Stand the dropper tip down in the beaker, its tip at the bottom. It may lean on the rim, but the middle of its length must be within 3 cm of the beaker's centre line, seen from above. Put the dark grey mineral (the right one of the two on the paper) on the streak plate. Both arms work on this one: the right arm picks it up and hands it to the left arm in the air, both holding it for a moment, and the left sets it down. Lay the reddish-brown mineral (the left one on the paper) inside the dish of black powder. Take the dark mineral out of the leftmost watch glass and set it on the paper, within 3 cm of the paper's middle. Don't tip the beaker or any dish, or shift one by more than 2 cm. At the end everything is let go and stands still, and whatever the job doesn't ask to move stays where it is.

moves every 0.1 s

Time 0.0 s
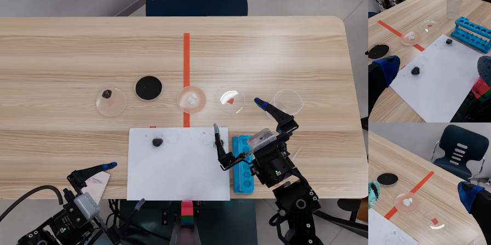C578 R523621287454516588585479548091e553612187 L471632251574529560563501422091e433589174

R500509498495497494460
R500518496491494488460
R500526493487491482474
R500530493484489479492e532497519
R500532493483487478500e535497526
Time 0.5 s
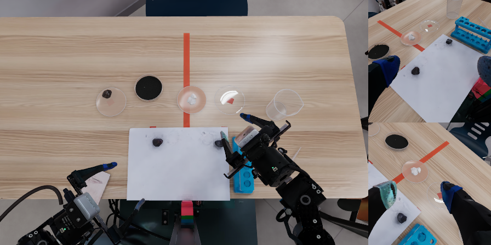C578 R523635283453549573571473565051e560612192 L471632251574529560563501422091e433589174

R500532493484487477500
R500533493484487478500
R500534493483488478500e516502537
R502533494483488478500e514501542
R503533495483488477500
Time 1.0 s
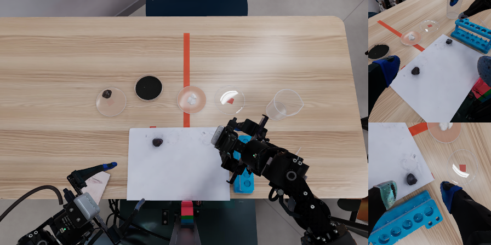C578 R524653277467585541544475586051e567613208 L471632251574529560563501422091e433589174

R503534495483488477500
R500533495483488478500e491504542
R501528496485490482500e494500539
R503523499489492484500
R503512502495496491500
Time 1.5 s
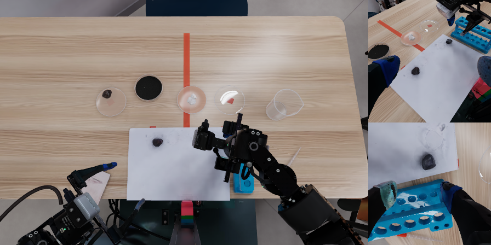C578 R524667272491599513522490597051e563615224 L471632251574529560563501422091e433589174

R500503503498498498500
R503499504
R503499504
R503499503
R503499503
R503499503
R503499503
R503499503
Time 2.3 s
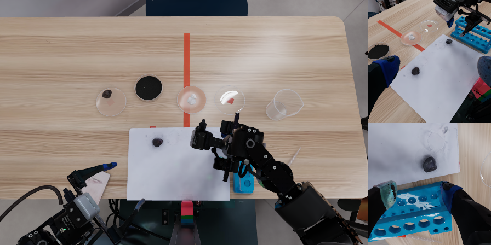C578 R524668273492599511521491597051e562615225 L471632251574529560563501422091e433589174

R502500502
hold
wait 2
R500509507496496496500
R499517513491492494500
R497523512492494495500
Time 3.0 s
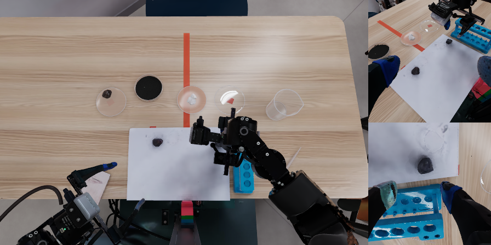C578 R524672276497600504514497599051e559615231 L471632251574529560563501422091e433589174

R500527510495496496500
R501524503497497497500e497494517
R501518501
R500510501
R500506499
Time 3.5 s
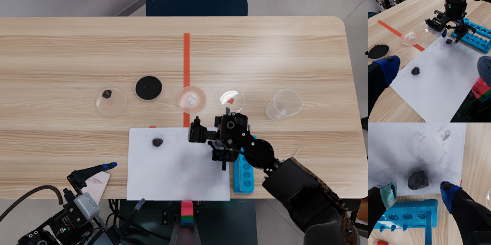C578 R525681277500600500511500599051e557613237 L471632251574529560563501422091e433589174

R498502500500501500460e504494508
R498501500500501500460e504494508
R501499502501499500464
R502500501501500500478
R500500501500500500478
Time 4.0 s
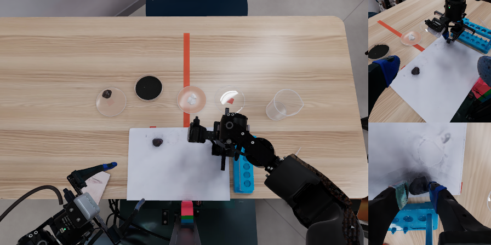C578 R524682277500600500511500599023e559612239 L471632251574529560563501422091e433589174

R499500500500500500478
R499489500
R499478500
R497471502
R498470503e513488509
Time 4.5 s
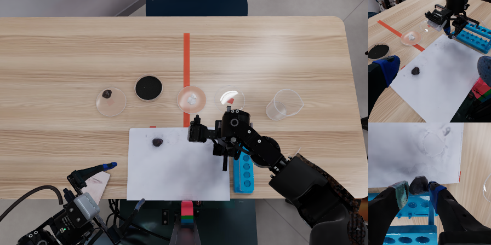C578 R524674276500600498511502599023e561611239 L471632251574529560563501422091e433589174

R497481503e510489509
R500493504
hold
hold
hold
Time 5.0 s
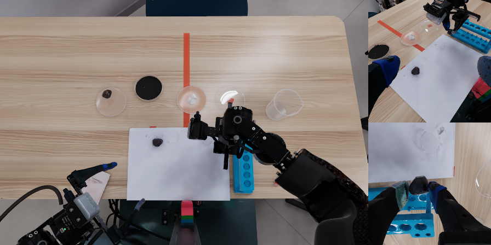C578 R524671277500600500511500599023e564608241 L471632251574529560563501422091e432590176

R496492499497504505490 L504504506507504497460
R494485498494509511490 L508508513513507495460
R490477501492513516490 L512513520519511493474
R486473500489516519490e514486506 L514515524523513491492e483536551
R478472499489517520490e513485507 L515518526524514491500e490538560
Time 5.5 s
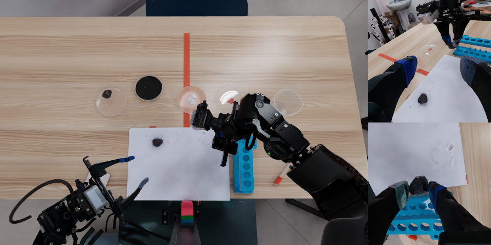C578 R518661275473595486528522593023e567606241 L477636259586500552551518416050e429603190

R477474499489517519490 L515520524524515492500
R471477495488516520490 L512517522521512493500
R468479495488517521490 L511513519516509494500
R468482493487517521490 L506508511508504497500
R468483492487517521490 L502504505
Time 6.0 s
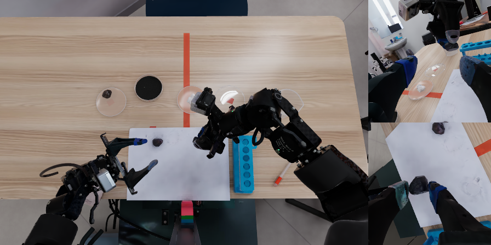C578 R503649274436575482541553575023e568606240 L481642268591480535540538417050e433615212

R467482492487517521490
R467481491487516521490 L501501498e494497504
R473484492489513518490 L502500498e493496504
R478488493491511514490e485519478
R487494495495506508490e486515483 L499500502
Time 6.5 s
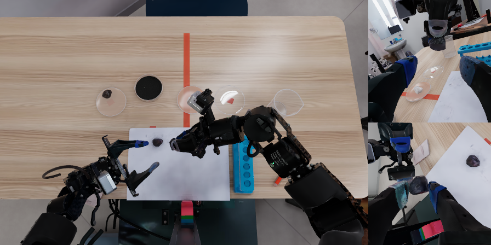C578 R489641271414549489536576554023e565611233 L482642267591478535540537416050e432614213

R494497496497502504490
hold
hold
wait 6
L509498504
L519495508
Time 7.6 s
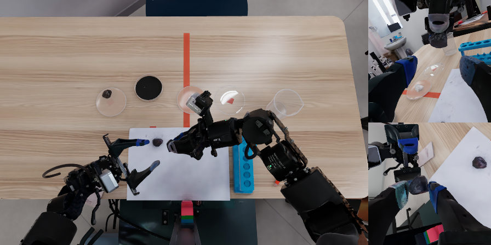C578 R489641271413547489535578552023e564613231 L483643268592481535540538417050e432615213

L523492508
L523492507
L517494504
L513495503
L509496502
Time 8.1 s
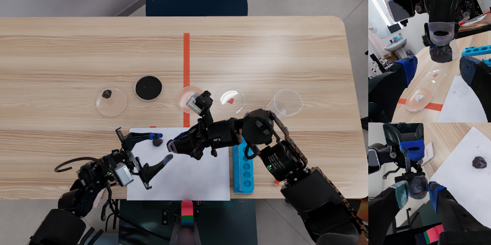C578 R489641271413547489535578552023e564613231 L490641271591480535540539417050e435616213

L507497501
L505498500500501499460
L504498499500501499460e498499503
L502498499500501499465e497499503
L502497500500501499475
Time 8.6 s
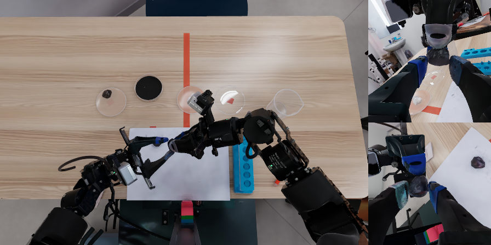C578 R489641271413547490536578552023e564613231 L492641271592480535540538416026e435616214

L501498501500500499475
L501497500500500499475
L501497500
L501497500
L501497500
L502497500
L502497500
L501497500
L501497500
L501497500
L502497500
L502497500
L501497500
L501497500
L501497500
L501498500
L501498500
L500498501
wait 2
L501498501
L501498501
R501500500500500500521
R500500500500500500521
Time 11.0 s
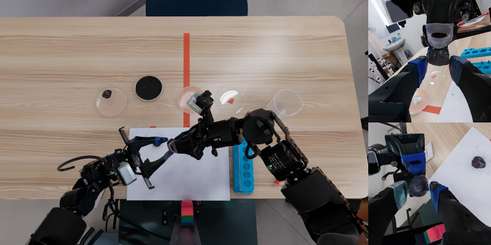C578 R489641270413548488536578552033e564613231 L492640271592480535540538416026e434616214

R500500501500501500516
R501498505
R501498505
R501498505
R502498506
R511493507508499498500 L487505495495496503490
R520489508514495495500 L475508491489492506490
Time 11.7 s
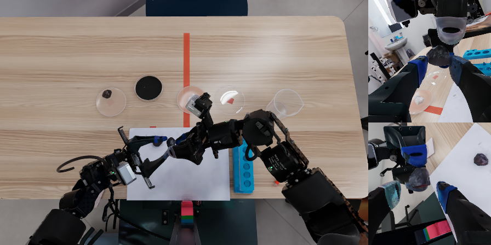C578 R490641269414550486535575556042e565612230 L490640271590482539543535417026e433614212

R531491506521491492500 L460517483482489511490
R537492507526490490500e519490492 L453521480479486513490
R540500502526489489488e521489486 L451523478477485514490
R538505496525488490488 L452524477477486513490
R540511492524487488494 L452524477478486513490
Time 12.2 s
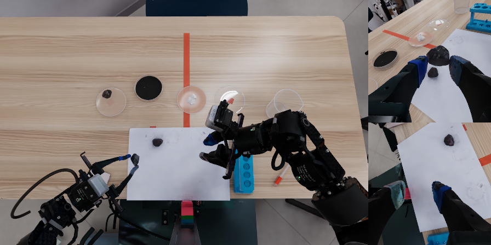C578 R509643267430571494529537588031e576605225 L466652263577521561559515420026e423601196

R540509492524487489500 L452525478478485514490
R540509492524486489500 L452524477477485514490
R540510490522485489500e536450490 L452523478477486513490
R542512487520483487500 L452525478478486513490
R541511489520482487500 L452527478478486513490
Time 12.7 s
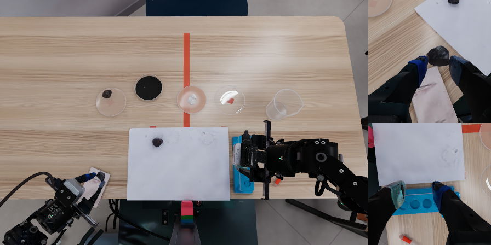C578 R530650263448585509506493600031e589589218 L442665252549562561577502436026e419591190

R540512488516480487500 L467531484485491509490
R540514487513479486500 L480533491493496505490
R540516488510478486500e506476499 L492529496497499502490
R539517487506477486500e504482501 L498523497
R539517492504476485500 L500511500500500499518
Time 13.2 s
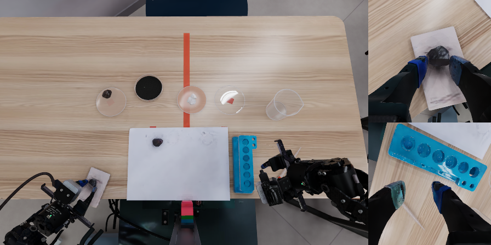C578 R550660255468594508460479589031e592578215 L434678249541571557581501441027e421596192

R537516495503476486500 L500504499500500500518
R535516493500476487500 L501501499500500500514
R534516493498475487500 L501501498
R526513496497479491500 L501501498e496497504
R520510498497484494500 L501501498e495497504
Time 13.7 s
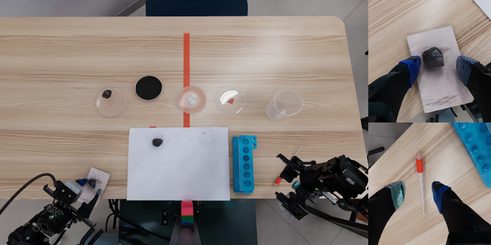C578 R567669250488599497423493563031e592580217 L435679248542571557581500441042e421596192

R511504502499492497500
R504500503 L498499501
R500498504
R500498504
R500497504
R501497504
R501497503
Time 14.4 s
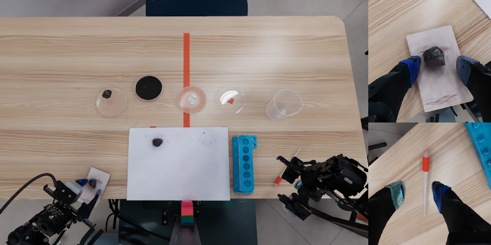C578 R568670250490599495420495560031e592581217 L435679248542571557581500441042e420596193

R501497503
R501497503
R501497503
R500497503
R500498504
R501498503
R498509503498502502500 L497488496498500501508
R496521503496503504500 L494475492497499502508
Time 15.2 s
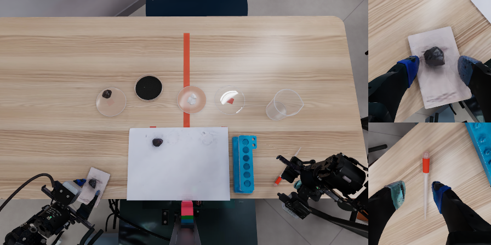C578 R568672250488599493421495561031e591583218 L434676248541572556581500442048e419594192

R494526502496503504500 L511473502495499503500
R497524501496502503500 L531478515494498504500
R498518502498501502500 L547484528496499503500
R500512503 L550491534496499502500
R501507502 L553495535496498501500
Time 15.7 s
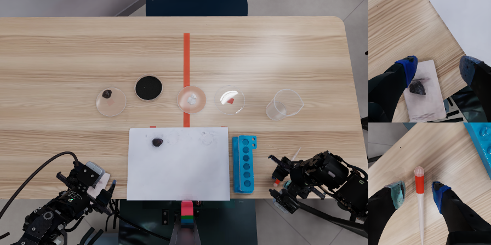C578 R566682249484598489422495563031e588591221 L449670256532582548583500444050e419593193

R501504501 L554495535497498502500
R501502502501500500470 L553496535497498502500
R501502504501500500470 L552495536497498502500
R498489507502500501484 L544495531497499501500
R497476507502500501492 L536495525498499501500
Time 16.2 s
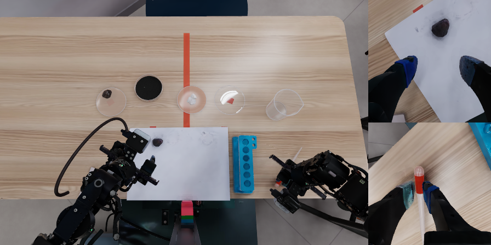C578 R566680249485598488422495563009e588590220 L473669271527586543585500447050e430611203

R499468504501500501492 L518498514
R503466506501500500492 L508499505
R501478505
R500491505
R500497503
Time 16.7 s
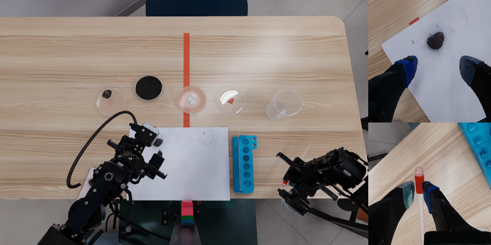C578 R567671250485598489422496563009e591583219 L476668273526587542585500448050e434614206

R499497503
R499497503
R499498503
R500498503
R500498503
R500498503
R499497503
R499497503
R500498503
R500498502
R500498502
R500498502
R500498502
R500498502
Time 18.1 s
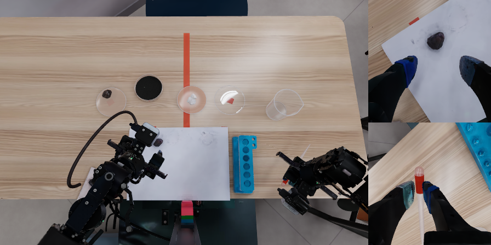C578 R567671250485598489422495563009e591583219 L476668273526587542585500448050e434615206

hold
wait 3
R499494506502505505492
R498487511503510510492
R500478519504516513492
R501473523503520516492
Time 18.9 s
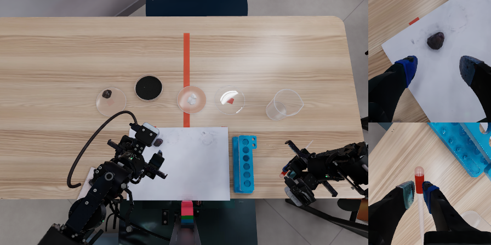C578 R564663257466594497437480575009e592580218 L476668273526587542585500448050e434615206

R501470527504521517492
R501470529504521517492
R500472528505521518492
R501473528505521518492
R502476526504521517492
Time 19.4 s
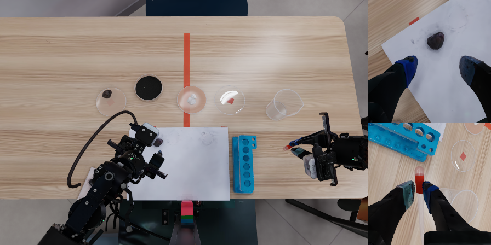C578 R561647272439576523481458589009e593576216 L476668273526587542585500448050e434615206

R501478526504521518492
R501481524503521518492
R502483524503521517492
R501485524503521517492
R500487523503522517492
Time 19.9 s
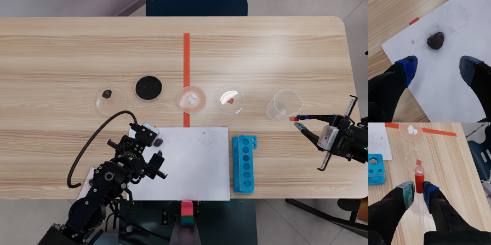C578 R561635287432550554532454583009e593576216 L476668273526587542585500448050e434615206

R499489522503521518492
R497490522503520518492
R496490526504521519492
R496488529504521519492
R496490528503520518492
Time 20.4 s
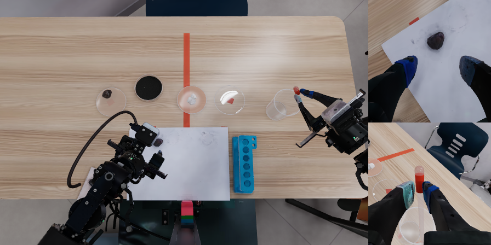C578 R560627301446523581574467559009e591582216 L476668273526587542585500448050e434615206

R496490527503519518492
R499510516502512511492
R503527507501505504492
R510539501499503500492
R510540499
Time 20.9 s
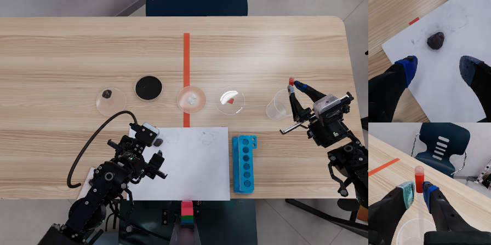C578 R561635307456513589586477546009e586594219 L476668273526587542585500448050e434615206

R508539498
R507536499
R505528499
R505524499
R504520499
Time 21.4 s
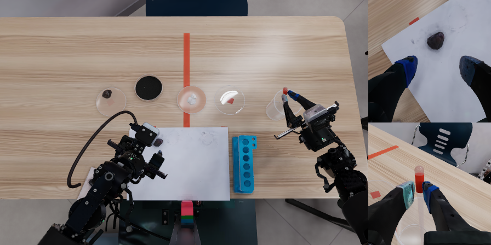C578 R563649307456513589586477546009e580603223 L476668273526587542585500448050e434615206

R503520499
R502513499
R501506499
R501502499
R501502499
R500502500
R501502499
R501502499
R501503499
R500503499
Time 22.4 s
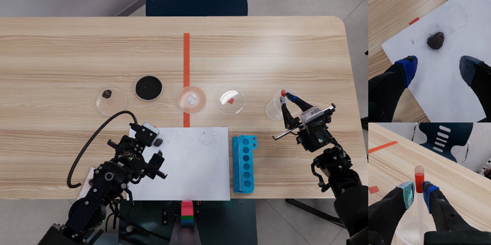C578 R563652307457514589586477545009e577605225 L476668273526587542585500448050e434615206

R501503499
R500503498
R500502498
R500502498
R500503498499500500527 L502511505500503500500
R499503499499500500527 L504521510500507499500
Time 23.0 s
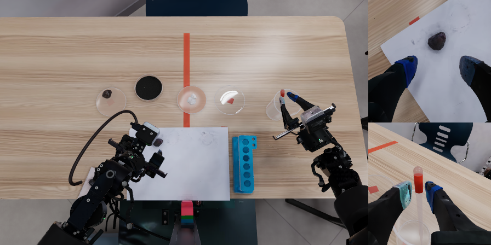C578 R563652307457514589586477545024e577604224 L476671275527587541584500446050e435615208

R504500490499500499519 L505524511500507500500
R509496481 L505522511500505500500
R515493470 L506517508500503499500
R517491464 L503512506
R514493467 L503507502
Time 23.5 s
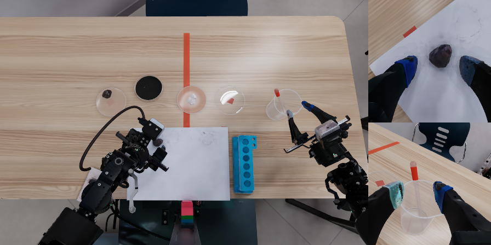C578 R569648297457513589586476545034e583599217 L478680279529587540581500442050e438618213

R511496473 L503504501
R506499484 L502502501500501500460
R502502493 L502500501500501500460
R500502498 L502499500501500500464
R500502498 L501500500501500500474
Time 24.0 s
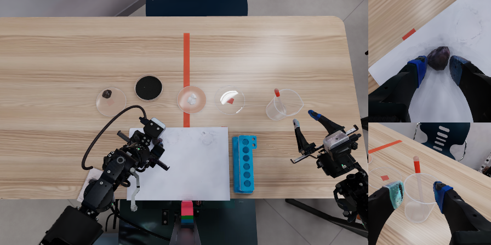C578 R570646292456514589586477546034e586595214 L478681279529587540581500441027e438618214

R501502498 L501501499500501499474
R501502498 L501500499500501499474
R501502498 L500489499
R501502498 L500477499
R501502498 L502470501
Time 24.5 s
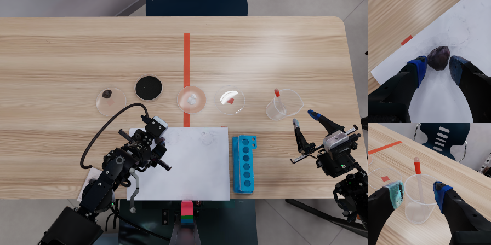C578 R570646292456514589586477546034e586595214 L480675279531587540580499440027e438618214

R502503498 L498472500
R502503498 L498483500
R501502498 L498494500
R501502498 L497500498
R501502498 L497501498
R501502499 L497501499
R501502499 L497500499
R501502499 L497500499
R501502499 L497500499
R501502499 L497500500
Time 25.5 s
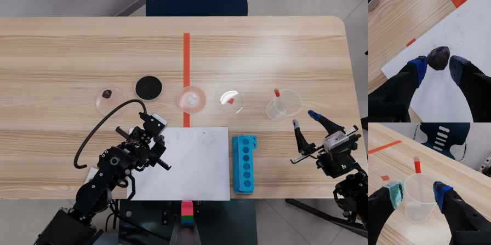C578 R570646291456514589586477546034e586595214 L480669280531586540580499440027e436617213

L497500499
L498500499
hold
L498501500
L498501500
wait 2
L496497514500498500490
L494495527501496500490
L491491547503493499490
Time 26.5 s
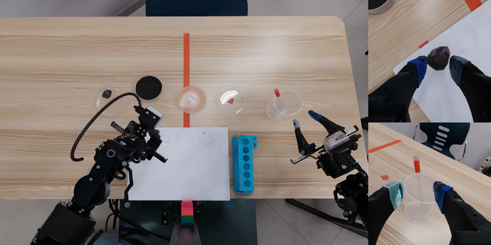C578 R570647291457514589586477546034e586595214 L477669286528587541583500444027e437617218

L492491556503492498490
L490493561504490498490
L490495561504488498490
L491502558504489498490
L492507558504489498490
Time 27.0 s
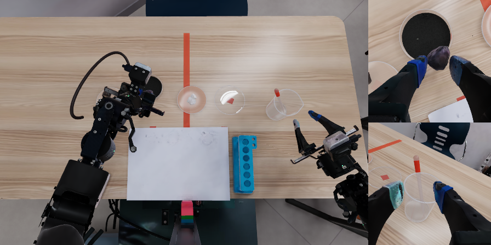C578 R571647291457514589586477546034e586595214 L471668315522583551592500460027e445617236

L494520537501494499490
L498527519
L500527505
L503523498
L504510501501501500514
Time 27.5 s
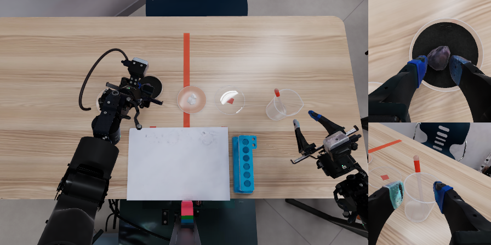C578 R571647291457514589586477546034e586595214 L469679322520583552594500465027e452613246

L504501502501501500514
L504499501500501500511
L504499501
L504498502
L504498502
L504499501
L504499501
L504499501
L504499501
L504499501
L505499501
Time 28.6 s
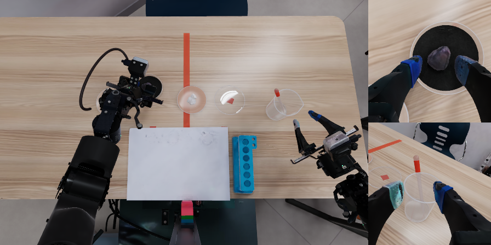C578 R571647291457514589586477546034e586595214 L469679323520582553594500465039e452613247

L505499501
L503499500
hold
hold
L498484495501499500511
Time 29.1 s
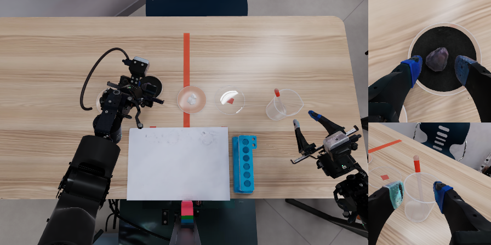C578 R571647291457514589586477546034e586595214 L471678322521582553593499464042e451613246

L495468491502497500511
L472471486505494499506
L449482481505492499500
L435496476503491500500
L435501477503493500500
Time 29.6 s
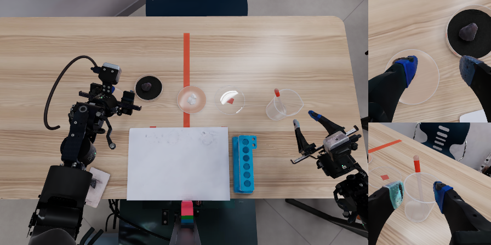C578 R571647291457514589586477546034e586595214 L451669314516579559597500475050e439616232

L446501483503494499500
L454501486502494500500
L476501492501497500500
L490502496
hold
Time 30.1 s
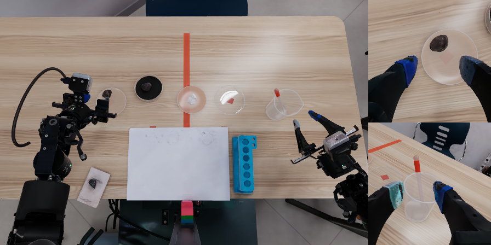C578 R571647291457514589586477546034e586595214 L437669310512577562598501480050e433614227

hold
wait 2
L502508506495500500500
L504516512489500501500
L507517517489501502500
L508518516490501502500
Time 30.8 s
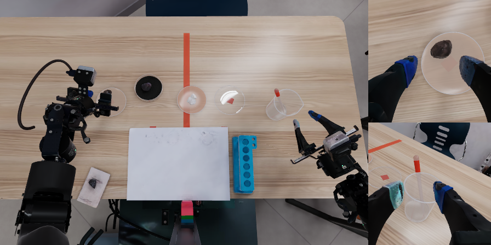C578 R571647291457514589586477546034e586595214 L437675315511584553598499481050e436613235

L504517509493500502500
L503512507
L501509503
L501505503
L502501502500501500460
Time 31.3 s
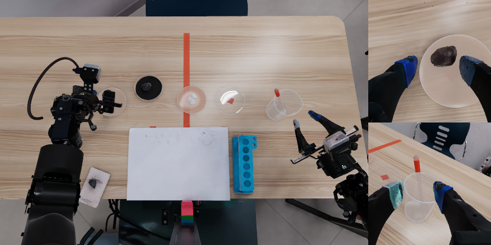C578 R571647291457514589586477546034e586595214 L437680316509587549598500482043e440611243

L503499502500501500460
L502499501500501500464
L502500501500501500473
L502499501500501501473
L502499501500500501473
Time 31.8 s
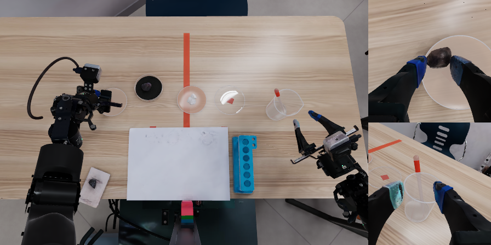C578 R571647291457514589586477546034e586595214 L438680317510587549598499481028e440611243

L502489501
L502477501
L501471502
L495470501
L498482501
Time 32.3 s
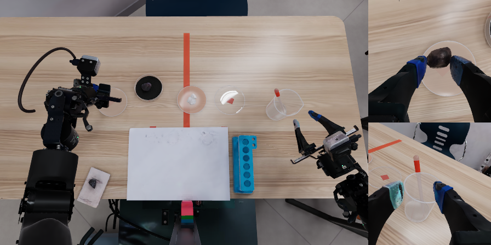C578 R571647291457514589586477546034e586595214 L440669317511587549598499479028e437612240

L499494501
hold
L498500499
hold
L498500499
L498500499
L498500499
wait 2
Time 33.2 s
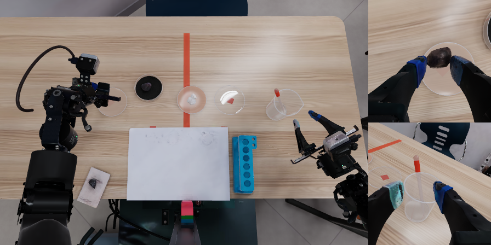C578 R571647291457514589586477546034e586595214 L440668317511587549598500480028e437612238

hold
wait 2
L511498489500503500490
L523496478501505499490
L538495465501509499490
L545493459502511499490
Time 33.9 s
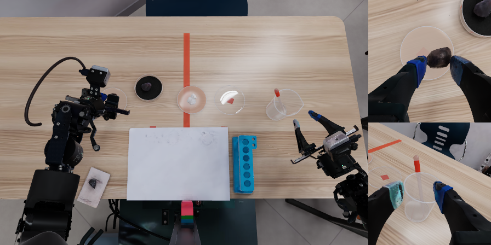C578 R571647291457514589586477546034e586595214 L449667307515586548596499473028e436615229

L549492457503512499490
L550493456503513499490
L551496455502515499490
L551499454502515499490
L551502455502516498490
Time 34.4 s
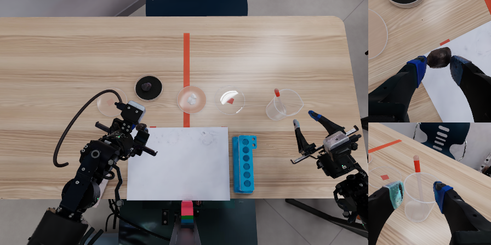C578 R571647291457514589586477546034e586595214 L471666284525585547588500452028e435616212

L552504454502517498490
L552507455503515497490
L553509454502513497490
L538520467501509498490e517504484
L526529480501506497490
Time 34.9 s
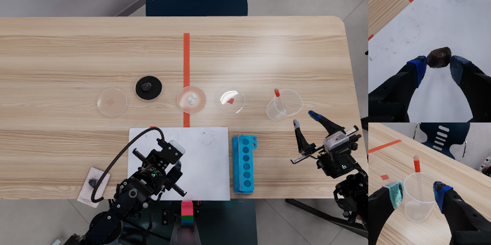C578 R571647291457514589586477546034e586595214 L492672266537582544576500435028e439616202

L509530491
L505524494
L504511500500501500517
L505502501500501500517
L506498502501501499514
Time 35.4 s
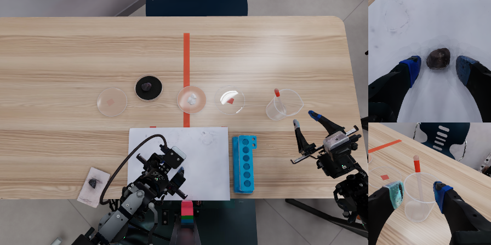C578 R571647291457514589586477546034e586595214 L493680263537583542576500435043e442617202

L506498501
L505498501
L505499500
L505498500
L505498500
L505499501
L505499500
L505498500
L505498500
L505499500
L505499500
L505499500
L505498500
L505499500
L505499500
L505498501
L505498500
L502485497
L499471494
L494456490
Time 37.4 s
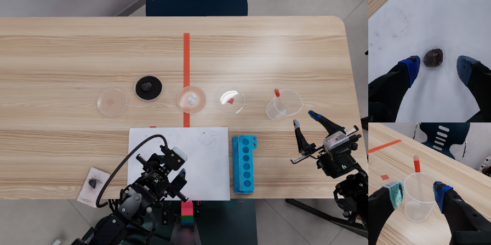C578 R571647291457514589586477546034e586595214 L493672261538582542575499434044e440616200

L489448487
L492451489
L494459491
L497478496
L500492500
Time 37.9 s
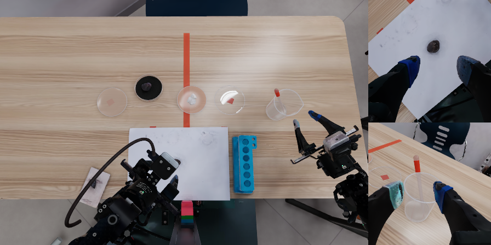C578 R571647291457514589586477546034e586595214 L489654257539581543575499433044e432609195

hold
hold
hold
hold
hold
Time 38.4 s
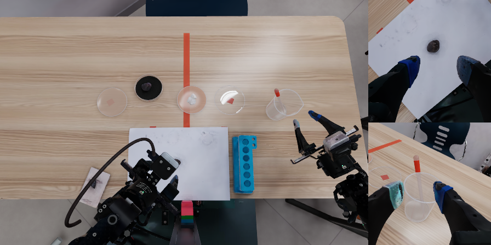C578 R571647291457514589586477546034e586595214 L489654257539581543575499433044e432609195

hold
hold
hold
hold
hold
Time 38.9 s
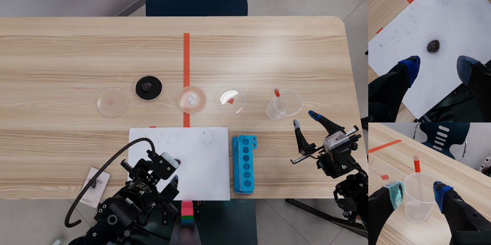C578 R571647291457514589586477546034e586595214 L489654257539581543575499433044e432609195

hold
hold
hold
hold
hold
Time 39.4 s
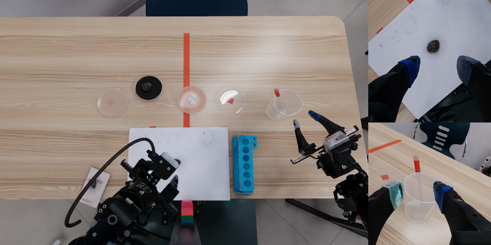C578 R571647291457514589586477546034e586595214 L489654257539581543575499433044e432609195

done
